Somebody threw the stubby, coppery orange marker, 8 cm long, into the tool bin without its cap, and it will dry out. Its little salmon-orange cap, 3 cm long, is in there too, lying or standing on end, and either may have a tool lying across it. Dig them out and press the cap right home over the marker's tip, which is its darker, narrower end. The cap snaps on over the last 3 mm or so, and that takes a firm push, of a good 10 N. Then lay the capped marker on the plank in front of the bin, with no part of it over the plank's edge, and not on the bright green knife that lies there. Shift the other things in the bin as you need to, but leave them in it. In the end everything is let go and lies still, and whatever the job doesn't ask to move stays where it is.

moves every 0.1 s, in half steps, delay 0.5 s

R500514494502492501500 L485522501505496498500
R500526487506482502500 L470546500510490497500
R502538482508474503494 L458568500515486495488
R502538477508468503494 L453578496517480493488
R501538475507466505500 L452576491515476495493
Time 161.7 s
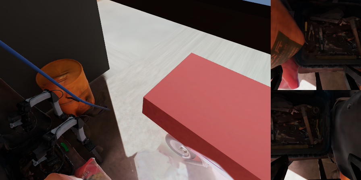C550 R261784374469589467425498566098 L337783309469589466424498565098

R501524479503474503500 L467552490508478496500
R499528478503474503495 L467550490508478496492
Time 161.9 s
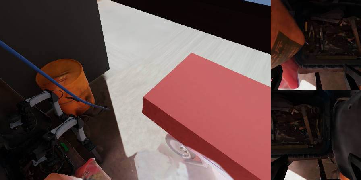C550 R262786373470590468423497564098 L335785309470589467424498565098

R500532477506472502495 L464554489510476497492
R500542477508468503500 L456570493513476494495
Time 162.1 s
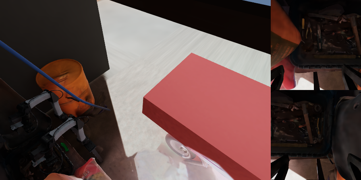C550 R262789372472591468419495559093 L331792310472592471423496563087

R499534480508474503500 L465560496513480494500
R499534480508474503495 L467560497512480496492
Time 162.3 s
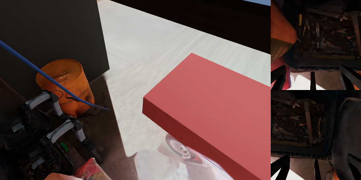C550 R262792371474591468415494552093 L327798310475593474420496560087

R498536476506472502495 L466558494510478495492
R501544475508468503500 L458572498513476494500
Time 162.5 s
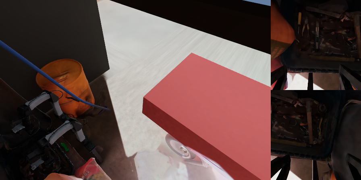C550 R262794369475591467412493547089 L324801309477594474418495557079

R500538481508474501500 L467560499513482494500
R499536478508472503495 L467562499513480494492
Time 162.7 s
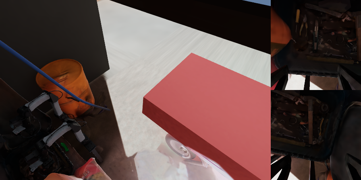C550 R262797368477592468409491541089 L320807310480596478416495554079

R499536478506470502495 L467562499513478494492
R502544477508466501500 L458572500515478493500
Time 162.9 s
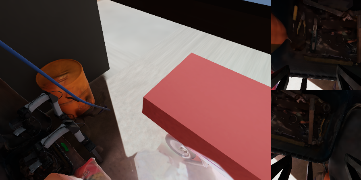C550 R262799367478592468407490536085 L318811309481596479413494550072

R502536482506472500500 L467560503513482492500
R503538480508472501495 L465558502513482494492
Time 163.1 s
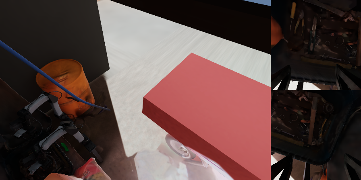C550 R262803365480593469405489529084 L314817309484597482412494547071

R503540480508470501495 L460554498513480494492
R504546478510468501500 L452562498513478494495
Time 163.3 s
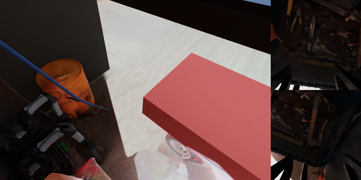C550 R262805364481593468403488523080 L311821309485598484410493543064

R504540484508474501500 L460550500512482496500
R504538484506472500495 L463552504512482496492
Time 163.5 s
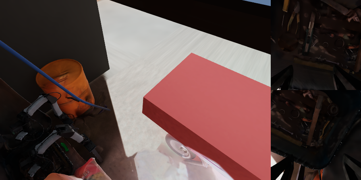C550 R262808362483594469402488515080 L308828309489599488408495539064

R504538482506470500495 L461552503514480497492
R506546479509466499500 L448562503517480495500
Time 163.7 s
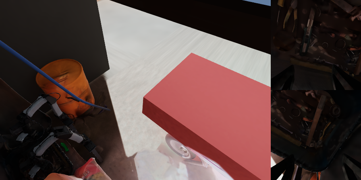C550 R262811361484594470401487509076 L306832309491599490407495536057

R506540483509472499500 L461552507515484495500
R506542483509472499495 L462556510517482493492
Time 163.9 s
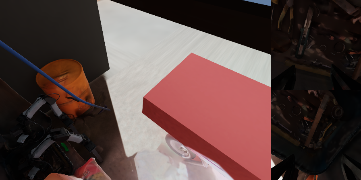C550 R262814360486595471401486502076 L301838308493600493405496532056

R509542482509470499495 L462556510517482493492
R509550480511466500500 L453566507520480492495
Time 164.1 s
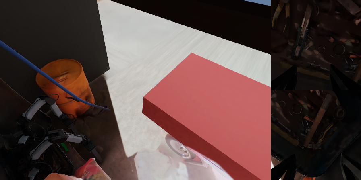C550 R261816359487595471401485496071 L299841308494600494404496528049

R512542485510472497500 L472554513518484492500
R513550481511464498495 L475552517519484490495
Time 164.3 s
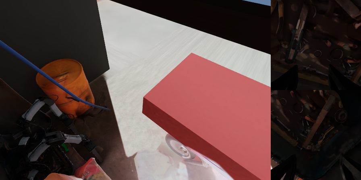C550 R261820357489596473402485489071 L295847308496600498403497525049

R514558478513458500495 L475550517519482490500
R515572469517450500492 L478536513515486493500
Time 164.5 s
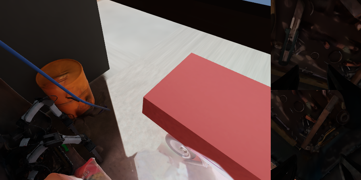C550 R261822356490596473403485483067 L291851307496600500402496521042

R514578467517444500495 L497526520514490490500
R512574466516444502493 L513512522512494490500
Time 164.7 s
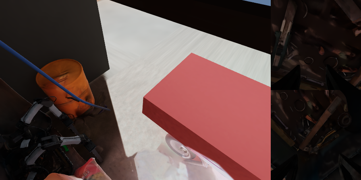C550 R261826354491596475404485476067 L287857307497600503402497518041

R510564461512442502495 L513502517509494493500
R507560456510442501492 L514504515509496493500
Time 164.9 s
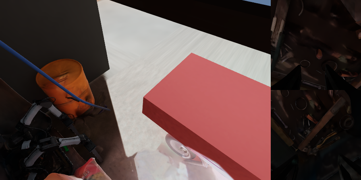C550 R261829353493597477406485468063 L284860306497600505401497514037

R507562458512442502495 L515504518509496493500
R507566462514442503493 L514504515509498493500
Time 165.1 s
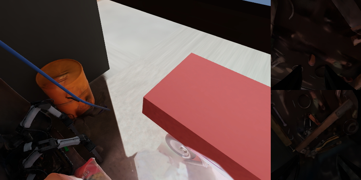C550 R262836351495598482411488456058 L282863307498600507401497512037

R511564468515444501495 L509504510506498494500
R510544478512456502500 L506504506
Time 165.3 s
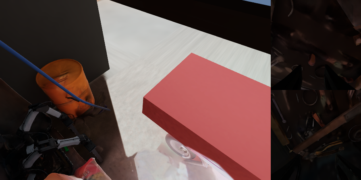C550 R262842349497599486417490445054 L282863307498600507401497511037

R506536483510462501495 L503502503
R505532487510468501495
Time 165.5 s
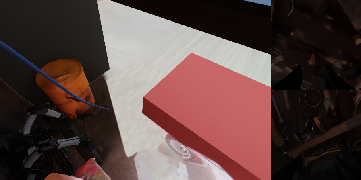C550 R261847345498599487425490434049 L283863307499600508401498511037

R505532487512470502500
R508534490513472500500
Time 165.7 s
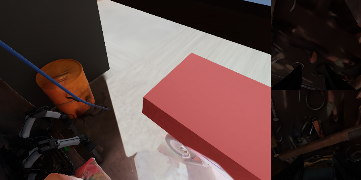C550 R262853342499599490435492425045 L283863308500599510400499510037

R510526497513478500500
R510522501511482500500
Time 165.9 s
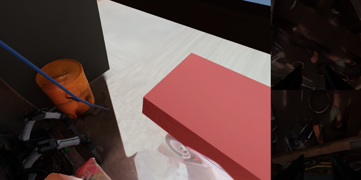C550 R262856340500600491442493419043 L284863309501599511400500509037

R508520503511484500500
R509522503511484500500
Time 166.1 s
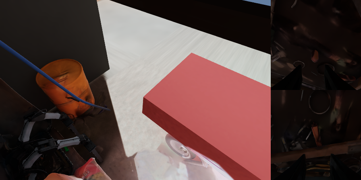C550 R261858338499600492447493415041 L284863309501599512400500509037

R508524501511484500500
R510524501513484500500
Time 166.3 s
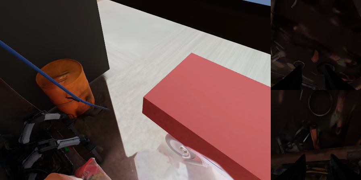C550 R262860337499600493452494412041 L284863309501599512400500509037

R509518503511488500500
R509512505509492499500
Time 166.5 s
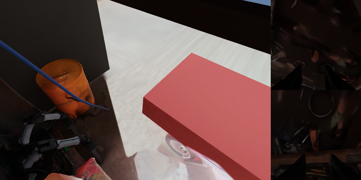C550 R262861337499600494455494411041 L284863309501599512400500509037

R509508512510494497500
R509508512510496497500
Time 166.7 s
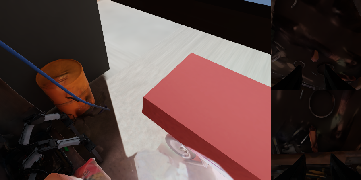C550 R262862336499600495458495410041 L284863309501599512400500509037

R509508512509496499500
R509508512510496497500
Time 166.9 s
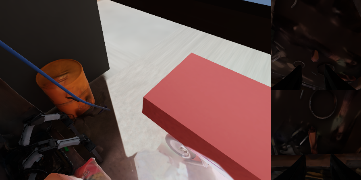C550 R262863335499600495460495408041 L284863309501599512400500509037

R509508512510496497500
R509506512507498498500
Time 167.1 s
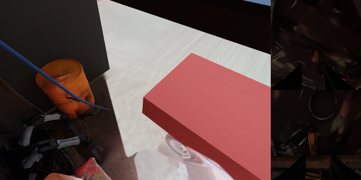C550 R262864335499600495461495408041 L284863309501599512400500509037

R507504509
R504500506
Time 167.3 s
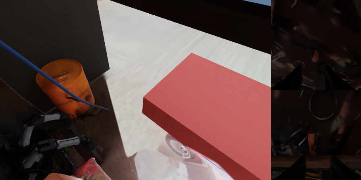C550 R262864335499600495461495408041 L284863309501599512400500509037

R501500504
hold
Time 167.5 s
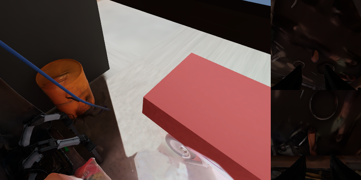C550 R262864335499600497462497408041 L284863309501599512400500509037

hold
hold
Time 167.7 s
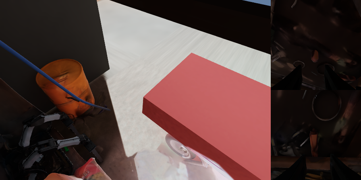C550 R263865336499600498463498407041 L284863309501599512400500509037

R496526505500498500500 L497524508
R494552511 L496546516
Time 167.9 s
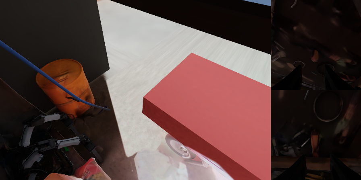C550 R263865336499600499463499407041 L284863309501599512400500509037

R495564509 L498560518
R493566502 L501562515
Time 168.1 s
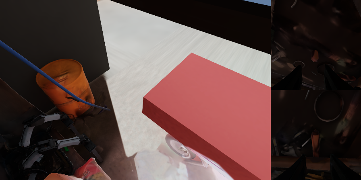C550 R263865336499600499463499407041 L284863309501599511400500509037

R490546492496498501492 L500550506500498500495
R490530488495498502492 L502536501500498500495
R491516490495498502490 L503522499500498500492
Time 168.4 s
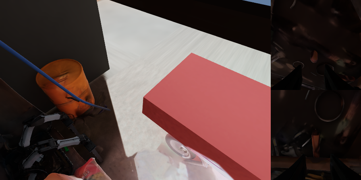C550 R263866337500600499463499407041 L283864309500599511401499510037

R494512494496500501494 L504516501500498500494
R492510497497500501491 L508514503501498498491
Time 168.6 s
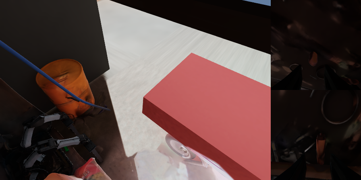C550 R264872339500600502464502407041 L283869311501599511401500511037

R494510498498500499494 L509514505501498496494
R496508501498500499492 L508512503501498496491
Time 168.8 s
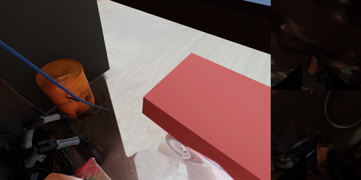C550 R264875338500600501465501406033 L283872311501599511401500511033

R496510501498500499494 L507512505503498497494
R497508501500500500491 L507510505503498497491
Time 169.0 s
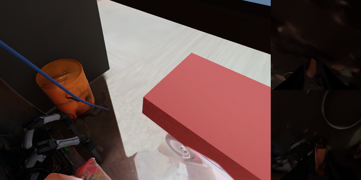C550 R263875338500600500465500406028 L282872311500599510401499511027

R497506501500500500494 L507510505503498499494
R499506504501502498485 L508510503501500496484
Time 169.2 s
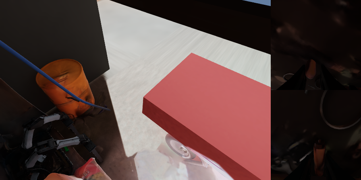C550 R263875337500600500465500406023 L282872311500599510401499511022

R499506504501502498486 L508510503501500498484
R499506504501500498487 L508510503501500498485
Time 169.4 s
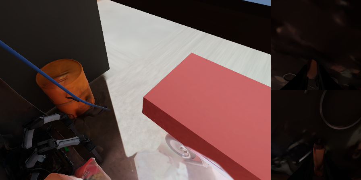C550 R263875337499600499465499406018 L283873311500599510401499510017

R499506502 L507510505
R504504501 L507502505
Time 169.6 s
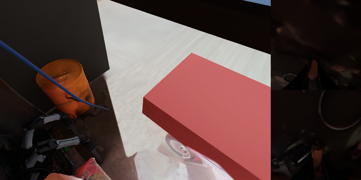C550 R263875337499600499465499406015 L283873311500599510401499510016

R509502499 L507494505
R518500496 L508478503
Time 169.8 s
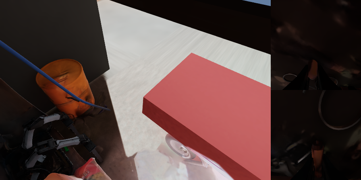C550 R263875337499600499465499406015 L283873311500599510401499510016

R526498492 L509462503
R531492490 L510440501
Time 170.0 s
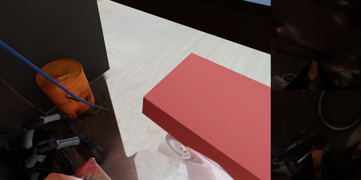C550 R263875337500600499465499406015 L283873311500599510401499510016

R534484489 L513420500
R533468491 L510420501
R533450491499500496490 L496424494
R537420492494498487490 L487430489495500509490
R539392493488496481490 L485438488495500509490
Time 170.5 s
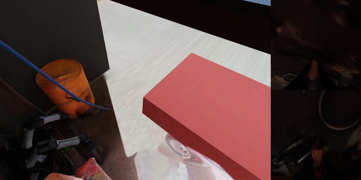C550 R263875337499600499465499406015 L283873311500599511401499510016

R529390489485498484490 L486442486495500509490
R529364489474498478490 L492426497493504514490
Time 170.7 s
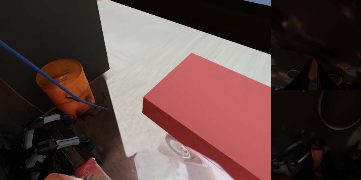C550 R263875337498600499465499407015 L285871313505599514401503510016

R535348491466496471490 L502414507493506521490
R544342503462494463490 L518400528494510530490
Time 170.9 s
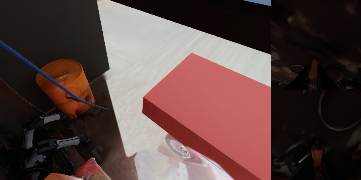C550 R265875338500600500465501406015 L286870313505599514401504510016

R552340510459492460490 L526402539496514535490
R560352515460490458490 L528404546497518539490
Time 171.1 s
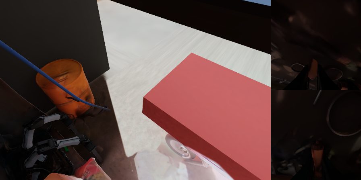C550 R267872339506600501465503406015 L286869313505599514401504510015

R570364519463488455490 L523402542496520541490
R572372517464488453490 L521400542495520543490
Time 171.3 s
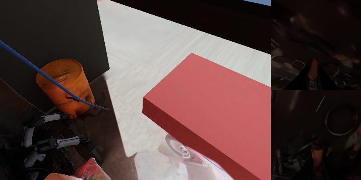C550 R269866338512599495465499406015 L286863313501599512401500510015

R570372517462488452490 L521398543495520545490
R567388509463490455490 L521408543496520541490
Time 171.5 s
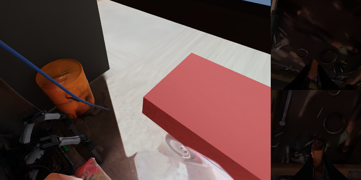C550 R270855339520597486465494407015 L289855317495599511401494512015

R564404504464490459490 L519416541497520537490
R558420497468492465490 L514432533499518532490
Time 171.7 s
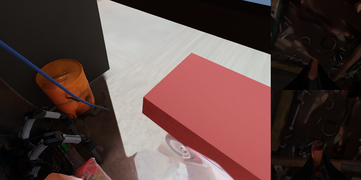C550 R274847341529593479466490407015 L293847322487599511402485516015

R551434493470492470490 L518438534500518530490
R541438487471494475490 L521440537501516528490
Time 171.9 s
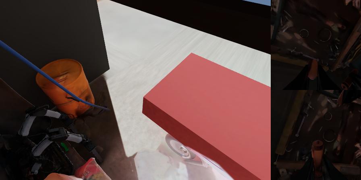C550 R277841343540588473466487407015 L295838326478597510405476520015

R533442484471496479490 L522440540499516527490
R524444485475496487490 L517442536499516527490
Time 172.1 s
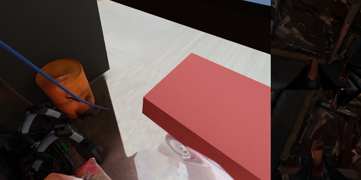C550 R281836344548582468466484407015 L297830329468594510409467524015

R517446487477498492490 L510454531499516525490
R515448488480498495490 L506466525500516523490
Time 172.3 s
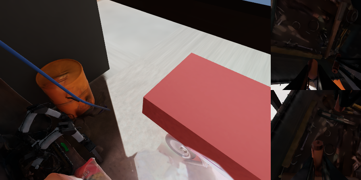C550 R284835344555576466466484407015 L299825331462592510412461527015

R512450491484498498490 L503476522500514519490
R511450493485498499490 L493486519499516525490
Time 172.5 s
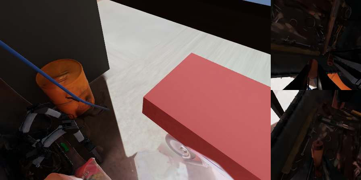C550 R286834344559572464465483408015 L302820335457590512415456529015

R511452493485498499490 L484492515498516529490
R511456493487498500490 L480498510496514528490
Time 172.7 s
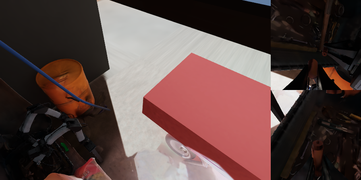C550 R287834343561570463465482408015 L303815337452587512419451532015

R508470494492498499490 L472496501494514528490
R503488497 L468496495492512527490
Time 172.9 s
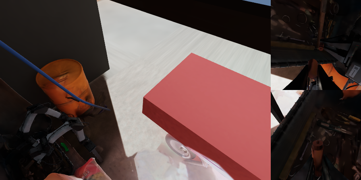C550 R287834343562569463465481408015 L304813339449585514422448533015

L467498492492512527490
L470498494493510525490
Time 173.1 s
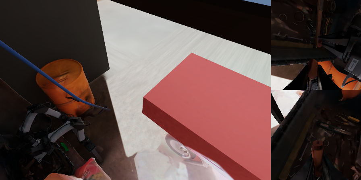C550 R287831343562568461465479409015 L305813341446583516424444535015

L476492491493508521490
L478486490491506518490
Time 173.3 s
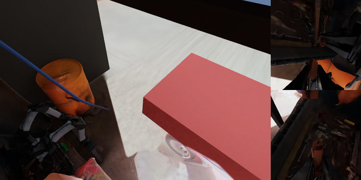C550 R288828343562567458465475409015 L305814343444581518427441536015

R500504500 L482484491492506516490
R500504500 L484486492493506514490
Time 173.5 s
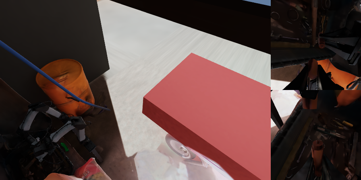C550 R288827343562566458465475410015 L303815343441579519430439537015

R500504500 L486488493493504513490
R500504500 L487492493494504511490
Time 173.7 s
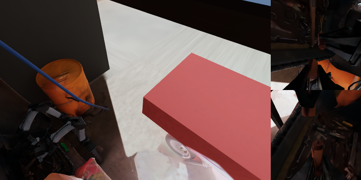C550 R288827342562566458465475410015 L303816343440577520432437537015

R500504500 L493496495495502507490
R500506500 L497498497
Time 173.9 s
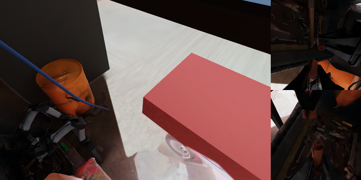C550 R288827342562566458465475410015 L302815343439577519433437538015

R500504500
R500504500
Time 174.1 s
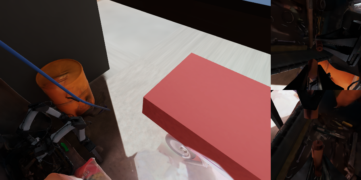C550 R288827342562566458465475410015 L301815342437575519435435539016

R500504500
R500504500
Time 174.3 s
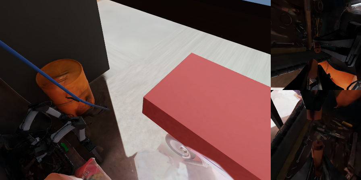C550 R288827342562566458465475410015 L300814342435574518437434541016

R500504500
hold
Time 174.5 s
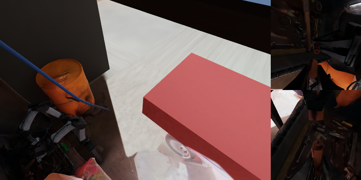C550 R288827342562566458465475410015 L300814342435574518437434542016

hold
hold
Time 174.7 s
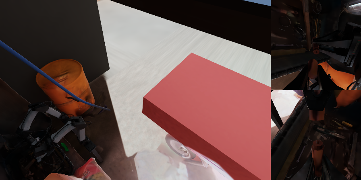C550 R288827342562566458465475410015 L300814342435573518437434542016

hold
R503502499 L497500501
R505502498499500502490 L493498502501500496490
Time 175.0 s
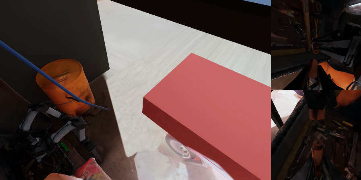C550 R288827342562566458466475409015 L300814342435573518437434542016

R505500498 L493500502
R505498498 L491500501
R504498499 L492502499
R504496499 L490502499
R504496499 L489504500
R504494499 L488506498
R504492499 L488508498
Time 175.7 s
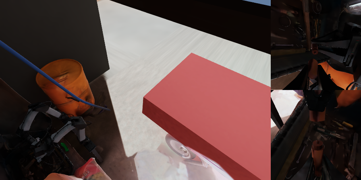C550 R288827342562566459466475409015 L300814342435573518437434542016

R504490499 L486508497
R502492501 L486508497
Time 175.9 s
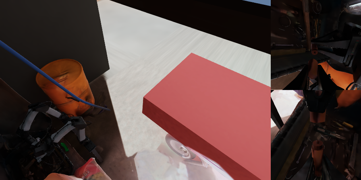C550 R289827342563566459467475409015 L300814342435573518437434542016

R500492500 L489508496
R499492502 L491508495
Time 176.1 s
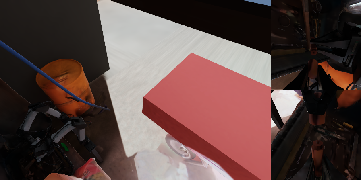C550 R289827342563566459467475409015 L300814342435573519438434542016

R500492500 L491508495
R499492502 L491508495
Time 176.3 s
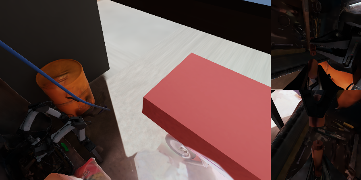C550 R290827342563566459467476409015 L300814342435573519438434542016

R499492502 L493506495
R501492503 L495500496
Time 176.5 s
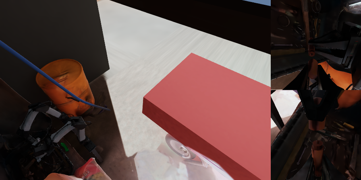C550 R290827342563566459467476409015 L299814342435573519438434542016

R502492501
R502494501
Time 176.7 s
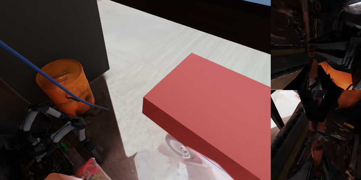C550 R290827342563566459466476409015 L299814342435573519438434542016

hold
hold
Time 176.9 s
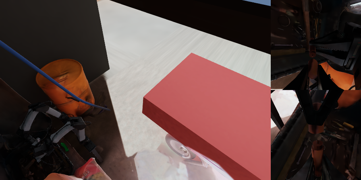C550 R289827342562567459466476409015 L298815342435574519437434541016

hold
hold
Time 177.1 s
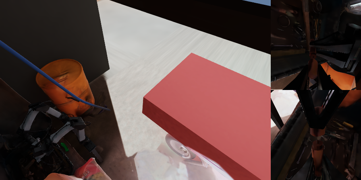C550 R290826342562567458466475409015 L298815342435574519437434541016

R504496501 L498504499
R506494500502500501490 L493508502
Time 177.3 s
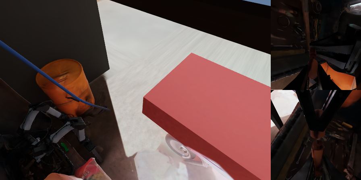C550 R290826342561567458466474410015 L298815342435574518437434541016

R513484498498500499490 L490512503
R520476497497498497490 L489516502
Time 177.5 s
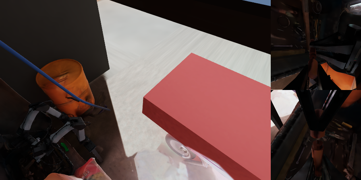C550 R290826342561567458466474410015 L298815342435574518437434541016

R532462494491494488490 L490518503501500498490
R543450492486490480490 L492522504
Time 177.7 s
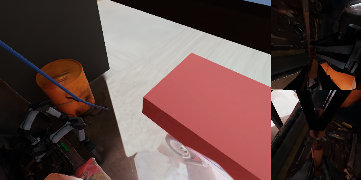C550 R290826342561567458466474410015 L298815342435574518437435541016

R557432490480486474490 L492528504503502497490
R567416490474482467490 L494532504
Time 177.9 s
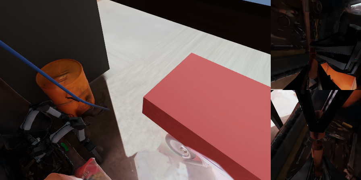C550 R290826342561567458465475410015 L297816342436575518436435541016

R579398492468478459490 L494538506504504495490
R592380493464474453490 L493544508504504495490
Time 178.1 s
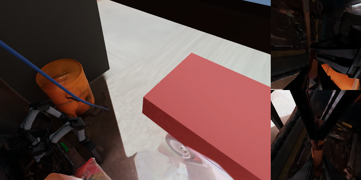C550 R290825342560568458464476410015 L297816342436575518436435541016

R592380493464474453490 L493542508504504495490
R587382493464474453490 L495540507504504495490
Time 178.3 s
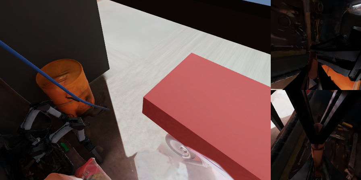C550 R291825342561567458464476410015 L297816342437575517435436541016

R587382493464474453490 L495540507504504495490
R587382493464474453490 L495540507504504495490
R587382493464474453490 L495540507504504495490
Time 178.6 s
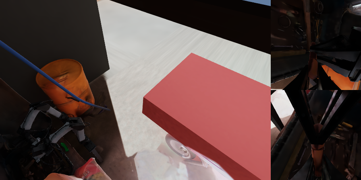C550 R291825342561567458464477410015 L296817342437575518435436541016

R587382493464474453490 L495540507504504495490
R587382493464474453490 L495540507504504495490
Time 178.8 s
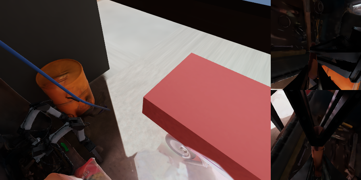C550 R291825342561567458464477410015 L296817342437576518435436541016

R587382493464474453490 L495540507504504495490
R587382493464474453490 L495540507504504495490
R587382493464474453490 L495540507504504495490
R587382493464474453490 L495540507504504495490
R587382493464474453490 L495540507504504495490
R587382493464474453490 L495540507504504495490
R500500500500500500490 L500500500500500500490
hold
R504496499
R506496500
R502500501500500500490 L500500500
R497504501501500503490 L500498500
R493508502502500505490 L500496500
R491510501 L500496500
R491510501 L500496500
R491510501 L500496500
R493510502 L500496500
R493510502
R493510502 L500496500
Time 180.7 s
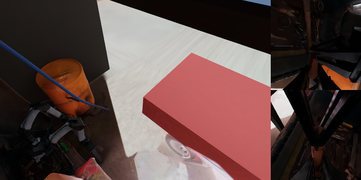C550 R291825342561567458464477410015 L296817342437576518435436541016

R493510502
R493510502
R493510502
R493508502
R494508500
R496506501
R496506501
R496506499
R496506499
R496506499
R494506498
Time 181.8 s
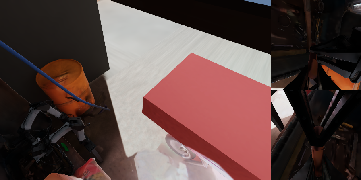C550 R291825342561568458464477410015 L297817342438576518434437541016

R496506499
R496506499
R496506499
R496506499
R496506499
R496506499
R496504499
R498504499
R498504499
R498504499
R501500498 L498498499
R505496498499500497490 L498500499
R505496498 L497500501499500502521
R503496499 L498500499499500502521
R503496499 L500500500499500502518
R514482497494500487490 L502506501
R521474495492500482490 L504510501
R525470496492498480490 L504512501
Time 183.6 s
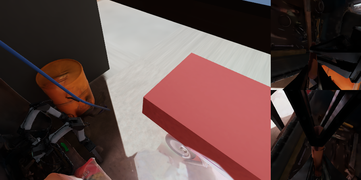C550 R291825342560568459465476409015 L297817342438576518434437541018

R525470496492498480490 L504512501
R525472496492498480490 L515502501
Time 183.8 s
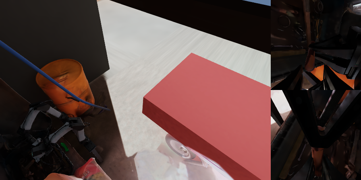C550 R289828342555573461466477409015 L296816342437575518435436541035

R524472498493498483490 L524492498
R520476499495500485490 L544472490499500497500
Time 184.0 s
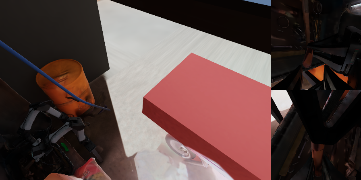C550 R288828342554574460466477409015 L296815342436575517436436542035

R515480501496500488490 L559456485497500497500
R527488501499504497490 L569444480491502497500
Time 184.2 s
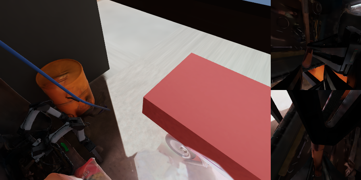C550 R288828342555573460466476409015 L296815342436575517436436542035

R541494504502508505490 L573440479486506497500
R546498502502510511490 L571454487489508496500
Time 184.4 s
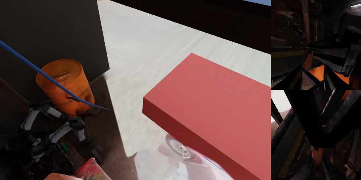C550 R289827342557571460466476409015 L296815342436575517436435542035

R555504494505514523490 L572460488487508493500
R557514490506520530490 L572462488487508493500
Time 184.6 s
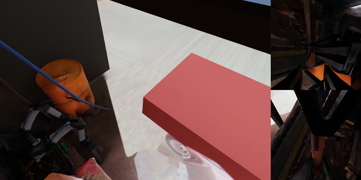C550 R290826342559569459465477409015 L300813340436575515435436541035

R557518489508524532490 L573458486487508493500
R555518488509530535490 L573454486487508495500
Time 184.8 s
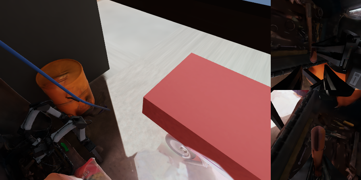C550 R293826343560569459463478410015 L305807336434575511435437543035

R551518482506534536490 L572454490487510495500
R549518481506536536490 L568458493487510495500
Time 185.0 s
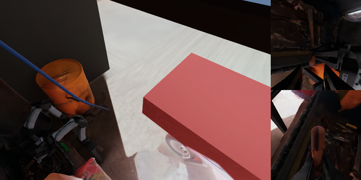C550 R299825344559570460463478409015 L310803334435575508435439545035

R548520485505538538490 L558464497491512497500
R546522489505540540490 L549472500492512497500
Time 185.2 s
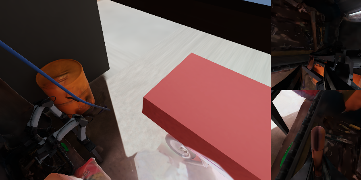C550 R308827345554575462464480409015 L316799331435576504434441547035

R541520491502538537490 L539478503497510497500
R539524497501538539490 L525490507501510496500
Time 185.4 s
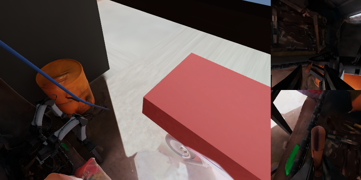C550 R314828346548580463462481410015 L321795328435576500434444550035

R537528498501540539490 L511498510505508498500
R536532500502538537490 L502504511507508498500
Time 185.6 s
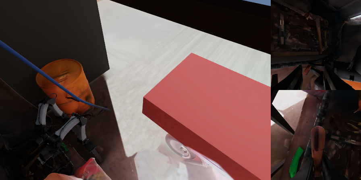C550 R321830347540584464459482411015 L326791326436577496433447553035

R529546496503538539490 L501504509507506498500
R521556488502540543490 L500504506506504500500
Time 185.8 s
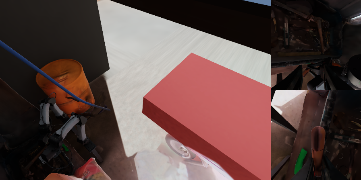C550 R328831348532588465457481412015 L330789325436576494434449555035

R509546482499534538490 L501502504506502500500
R492554474497532537490
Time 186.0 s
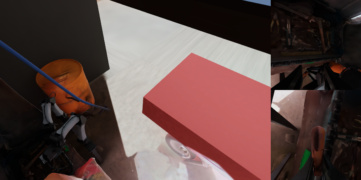C550 R333833351523591466453480414015 L331788326436577494434450557035

R481560465498532535490
R480564461496528535490
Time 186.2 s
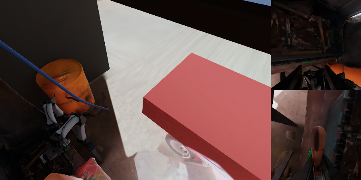C550 R338837353515594469450480416015 L331788326436577495435450557035

R483574464497522533490
R483576464494518530490
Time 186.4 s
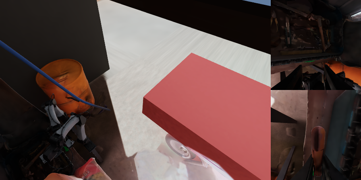C550 R341843354504596472447479418015 L331789326436577497435449557035

R484568460491514524490
R488568457489510519490
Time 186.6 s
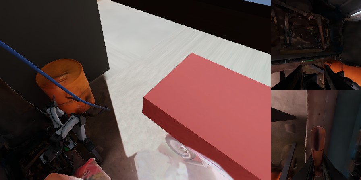C550 R340847353496597475443477421015 L331789327436577498435449557035

R490562456486506514490
R490556456485504512490
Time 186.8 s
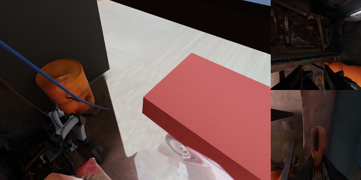C550 R340854352488597479440476424015 L331789327436577498436448557035

R491544459483502511490
R490538462486500510490
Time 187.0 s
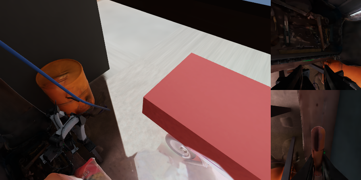C550 R339861352482597481438474426015 L331789327436577498436448556035

R487532466486500510490
R483532471488500510490
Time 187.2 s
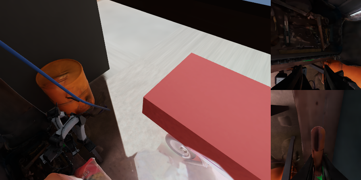C550 R338866351480596482438474426015 L331789327436577498436448556035

R481532476489500513490
R478532479491500514490
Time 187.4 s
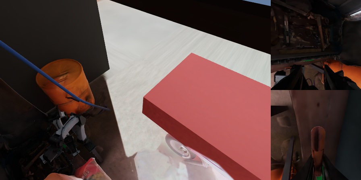C550 R339870350480596482438473427015 L331789327436577498436448556035

R476530483493500514490
R476528483493500514490
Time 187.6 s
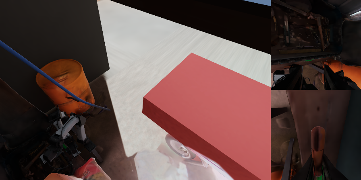C550 R340872348481596480437472427015 L331789327436577498436448556035

R474528482493500514490
R474526484493498514490
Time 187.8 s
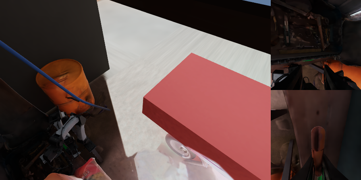C550 R340873347481596479437472428015 L331789327436577498436448556035

R474522484495498515490
R475518487495498515490
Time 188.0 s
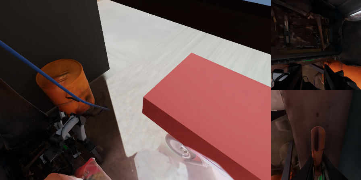C550 R340875347481596478437471428015 L331789327436577498436448556035

R477514487495498515490
R479512486493498514490
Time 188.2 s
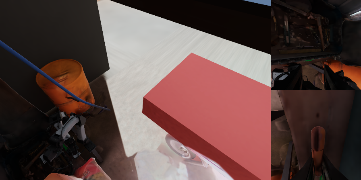C550 R340876347481596478437471428015 L331789327436577498436448556035

R479512486493498514490
R479512486493498514490
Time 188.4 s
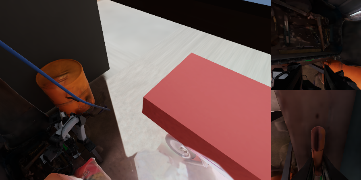C550 R339877346481596478436471428015 L331789327436577498436448556035

R481510489495498513490
R484506492497498509490
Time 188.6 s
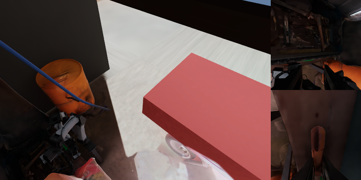C550 R339877346481596479436471428015 L331789327436577498436448556035

R490500492496500505490
R495500496
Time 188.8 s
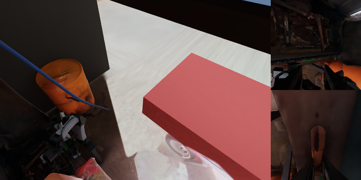C550 R339877346480596478437471429015 L331789327436577498436448556035

hold
hold
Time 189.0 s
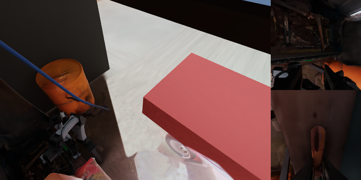C550 R338879346478595477438468428015 L331789327436577498436448556035

R501502504
R501502504
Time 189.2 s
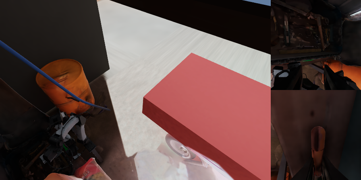C550 R337879345476594476439466429015 L331789327436577498436448556035

R501502504
hold
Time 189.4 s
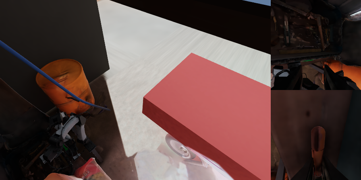C550 R336878344475594475439465429015 L331789327436577498436448557035

hold
hold
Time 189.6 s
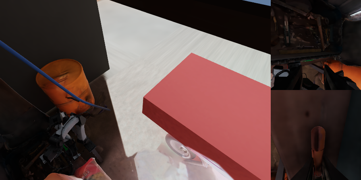C550 R336878344475594475439465429015 L331789327436577498436448557035

R502498501503500499514
R502498501503500499509
R504496501503500499514
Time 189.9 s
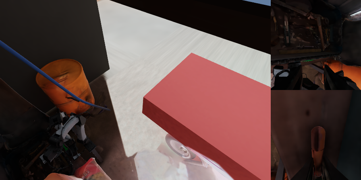C550 R336879345475594475439465429015 L331789327436577498436448557035

R506496506503498497506
R506494506503498497505
R507492509506500496500
R510478512506500496500
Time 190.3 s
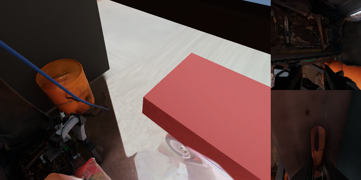C550 R336878344474593474439463430024 L331789327436577498436448557035

R513466517506500496500
R521436525506500496500
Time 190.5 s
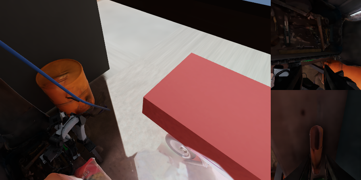C550 R335878343473593474439463430029 L331789327436577498436448557035

R528406527
R541372523498500493508
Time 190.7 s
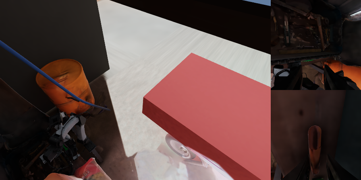C550 R335878343473593474439463430030 L331789327436577498436448557035

R546352519494502492508
R540364519494502494507
R527384525498504495500
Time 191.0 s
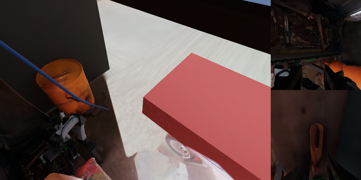C550 R335877346473593477440465428030 L331789327436577498436448557035

R513424524
R505452517
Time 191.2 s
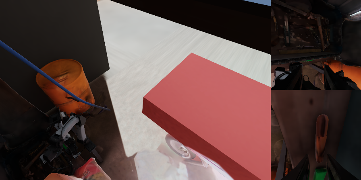C550 R337871348473594478441466427033 L331789327436577498436448557035

R503466510
R508470503
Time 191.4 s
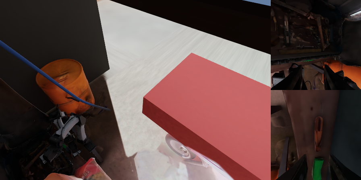C550 R341860348475594475440465428038 L331789327436577498436448557035

R511468498496502494500
R512468496494502494500
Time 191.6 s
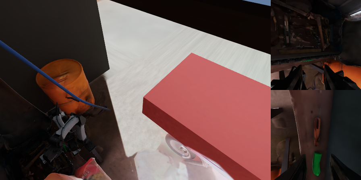C550 R342855350475594476440465428040 L331789327436577498436448557035

R512470496494502494500
R510476495495500496500
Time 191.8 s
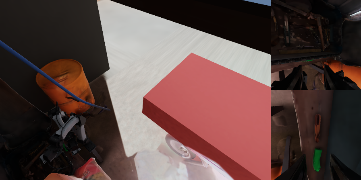C550 R341855351473594478440466428040 L331789327436577498436448557035

R507488498
hold
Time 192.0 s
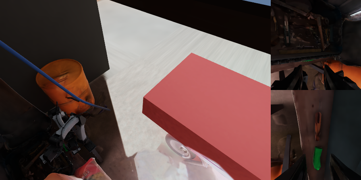C550 R341855352473594478440466428040 L331789327436577498436448557035

R499506504
R497506501
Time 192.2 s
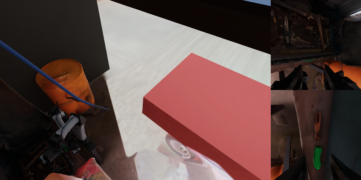C550 R342852351474594477439466428040 L331789327436577498436448557035

R497506501
R497506501
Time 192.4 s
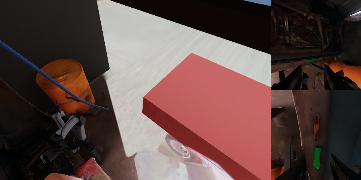C550 R343850351476594476439466429040 L331789327436577498436448557035

R497506501
R497504501
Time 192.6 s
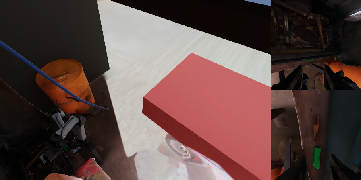C550 R343850351475594476439466429040 L331789327436577498436448557035

R497504501
R497504501
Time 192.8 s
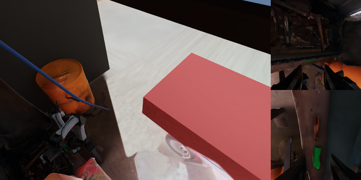C550 R343850351475594476439466429040 L331789327436577498436448557035

R497504501
R497504501
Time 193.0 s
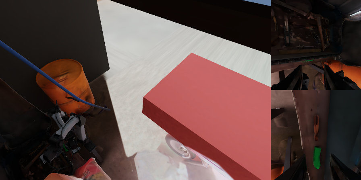C550 R343850351475594476439466429040 L331789327436577498436448557035

R497504501
R497504501
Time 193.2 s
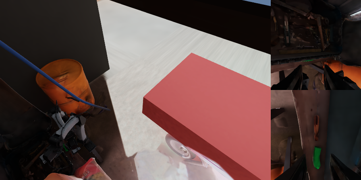C550 R343850351475594476439466429040 L331789327436577498436448557035

R497504501
R497504501
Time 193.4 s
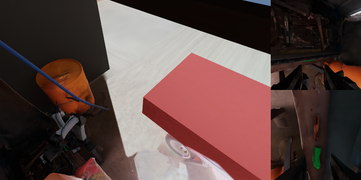C550 R343850351475594476439466429040 L331789327436577498436448557035

R497504501
hold
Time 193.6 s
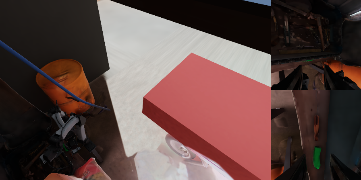C550 R343850351475594476439466429040 L331789327436577498436448557035

hold
hold
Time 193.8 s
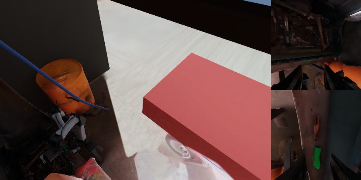C550 R343850351475594476439466429040 L331789327436577498436448557035

hold
hold
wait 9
done
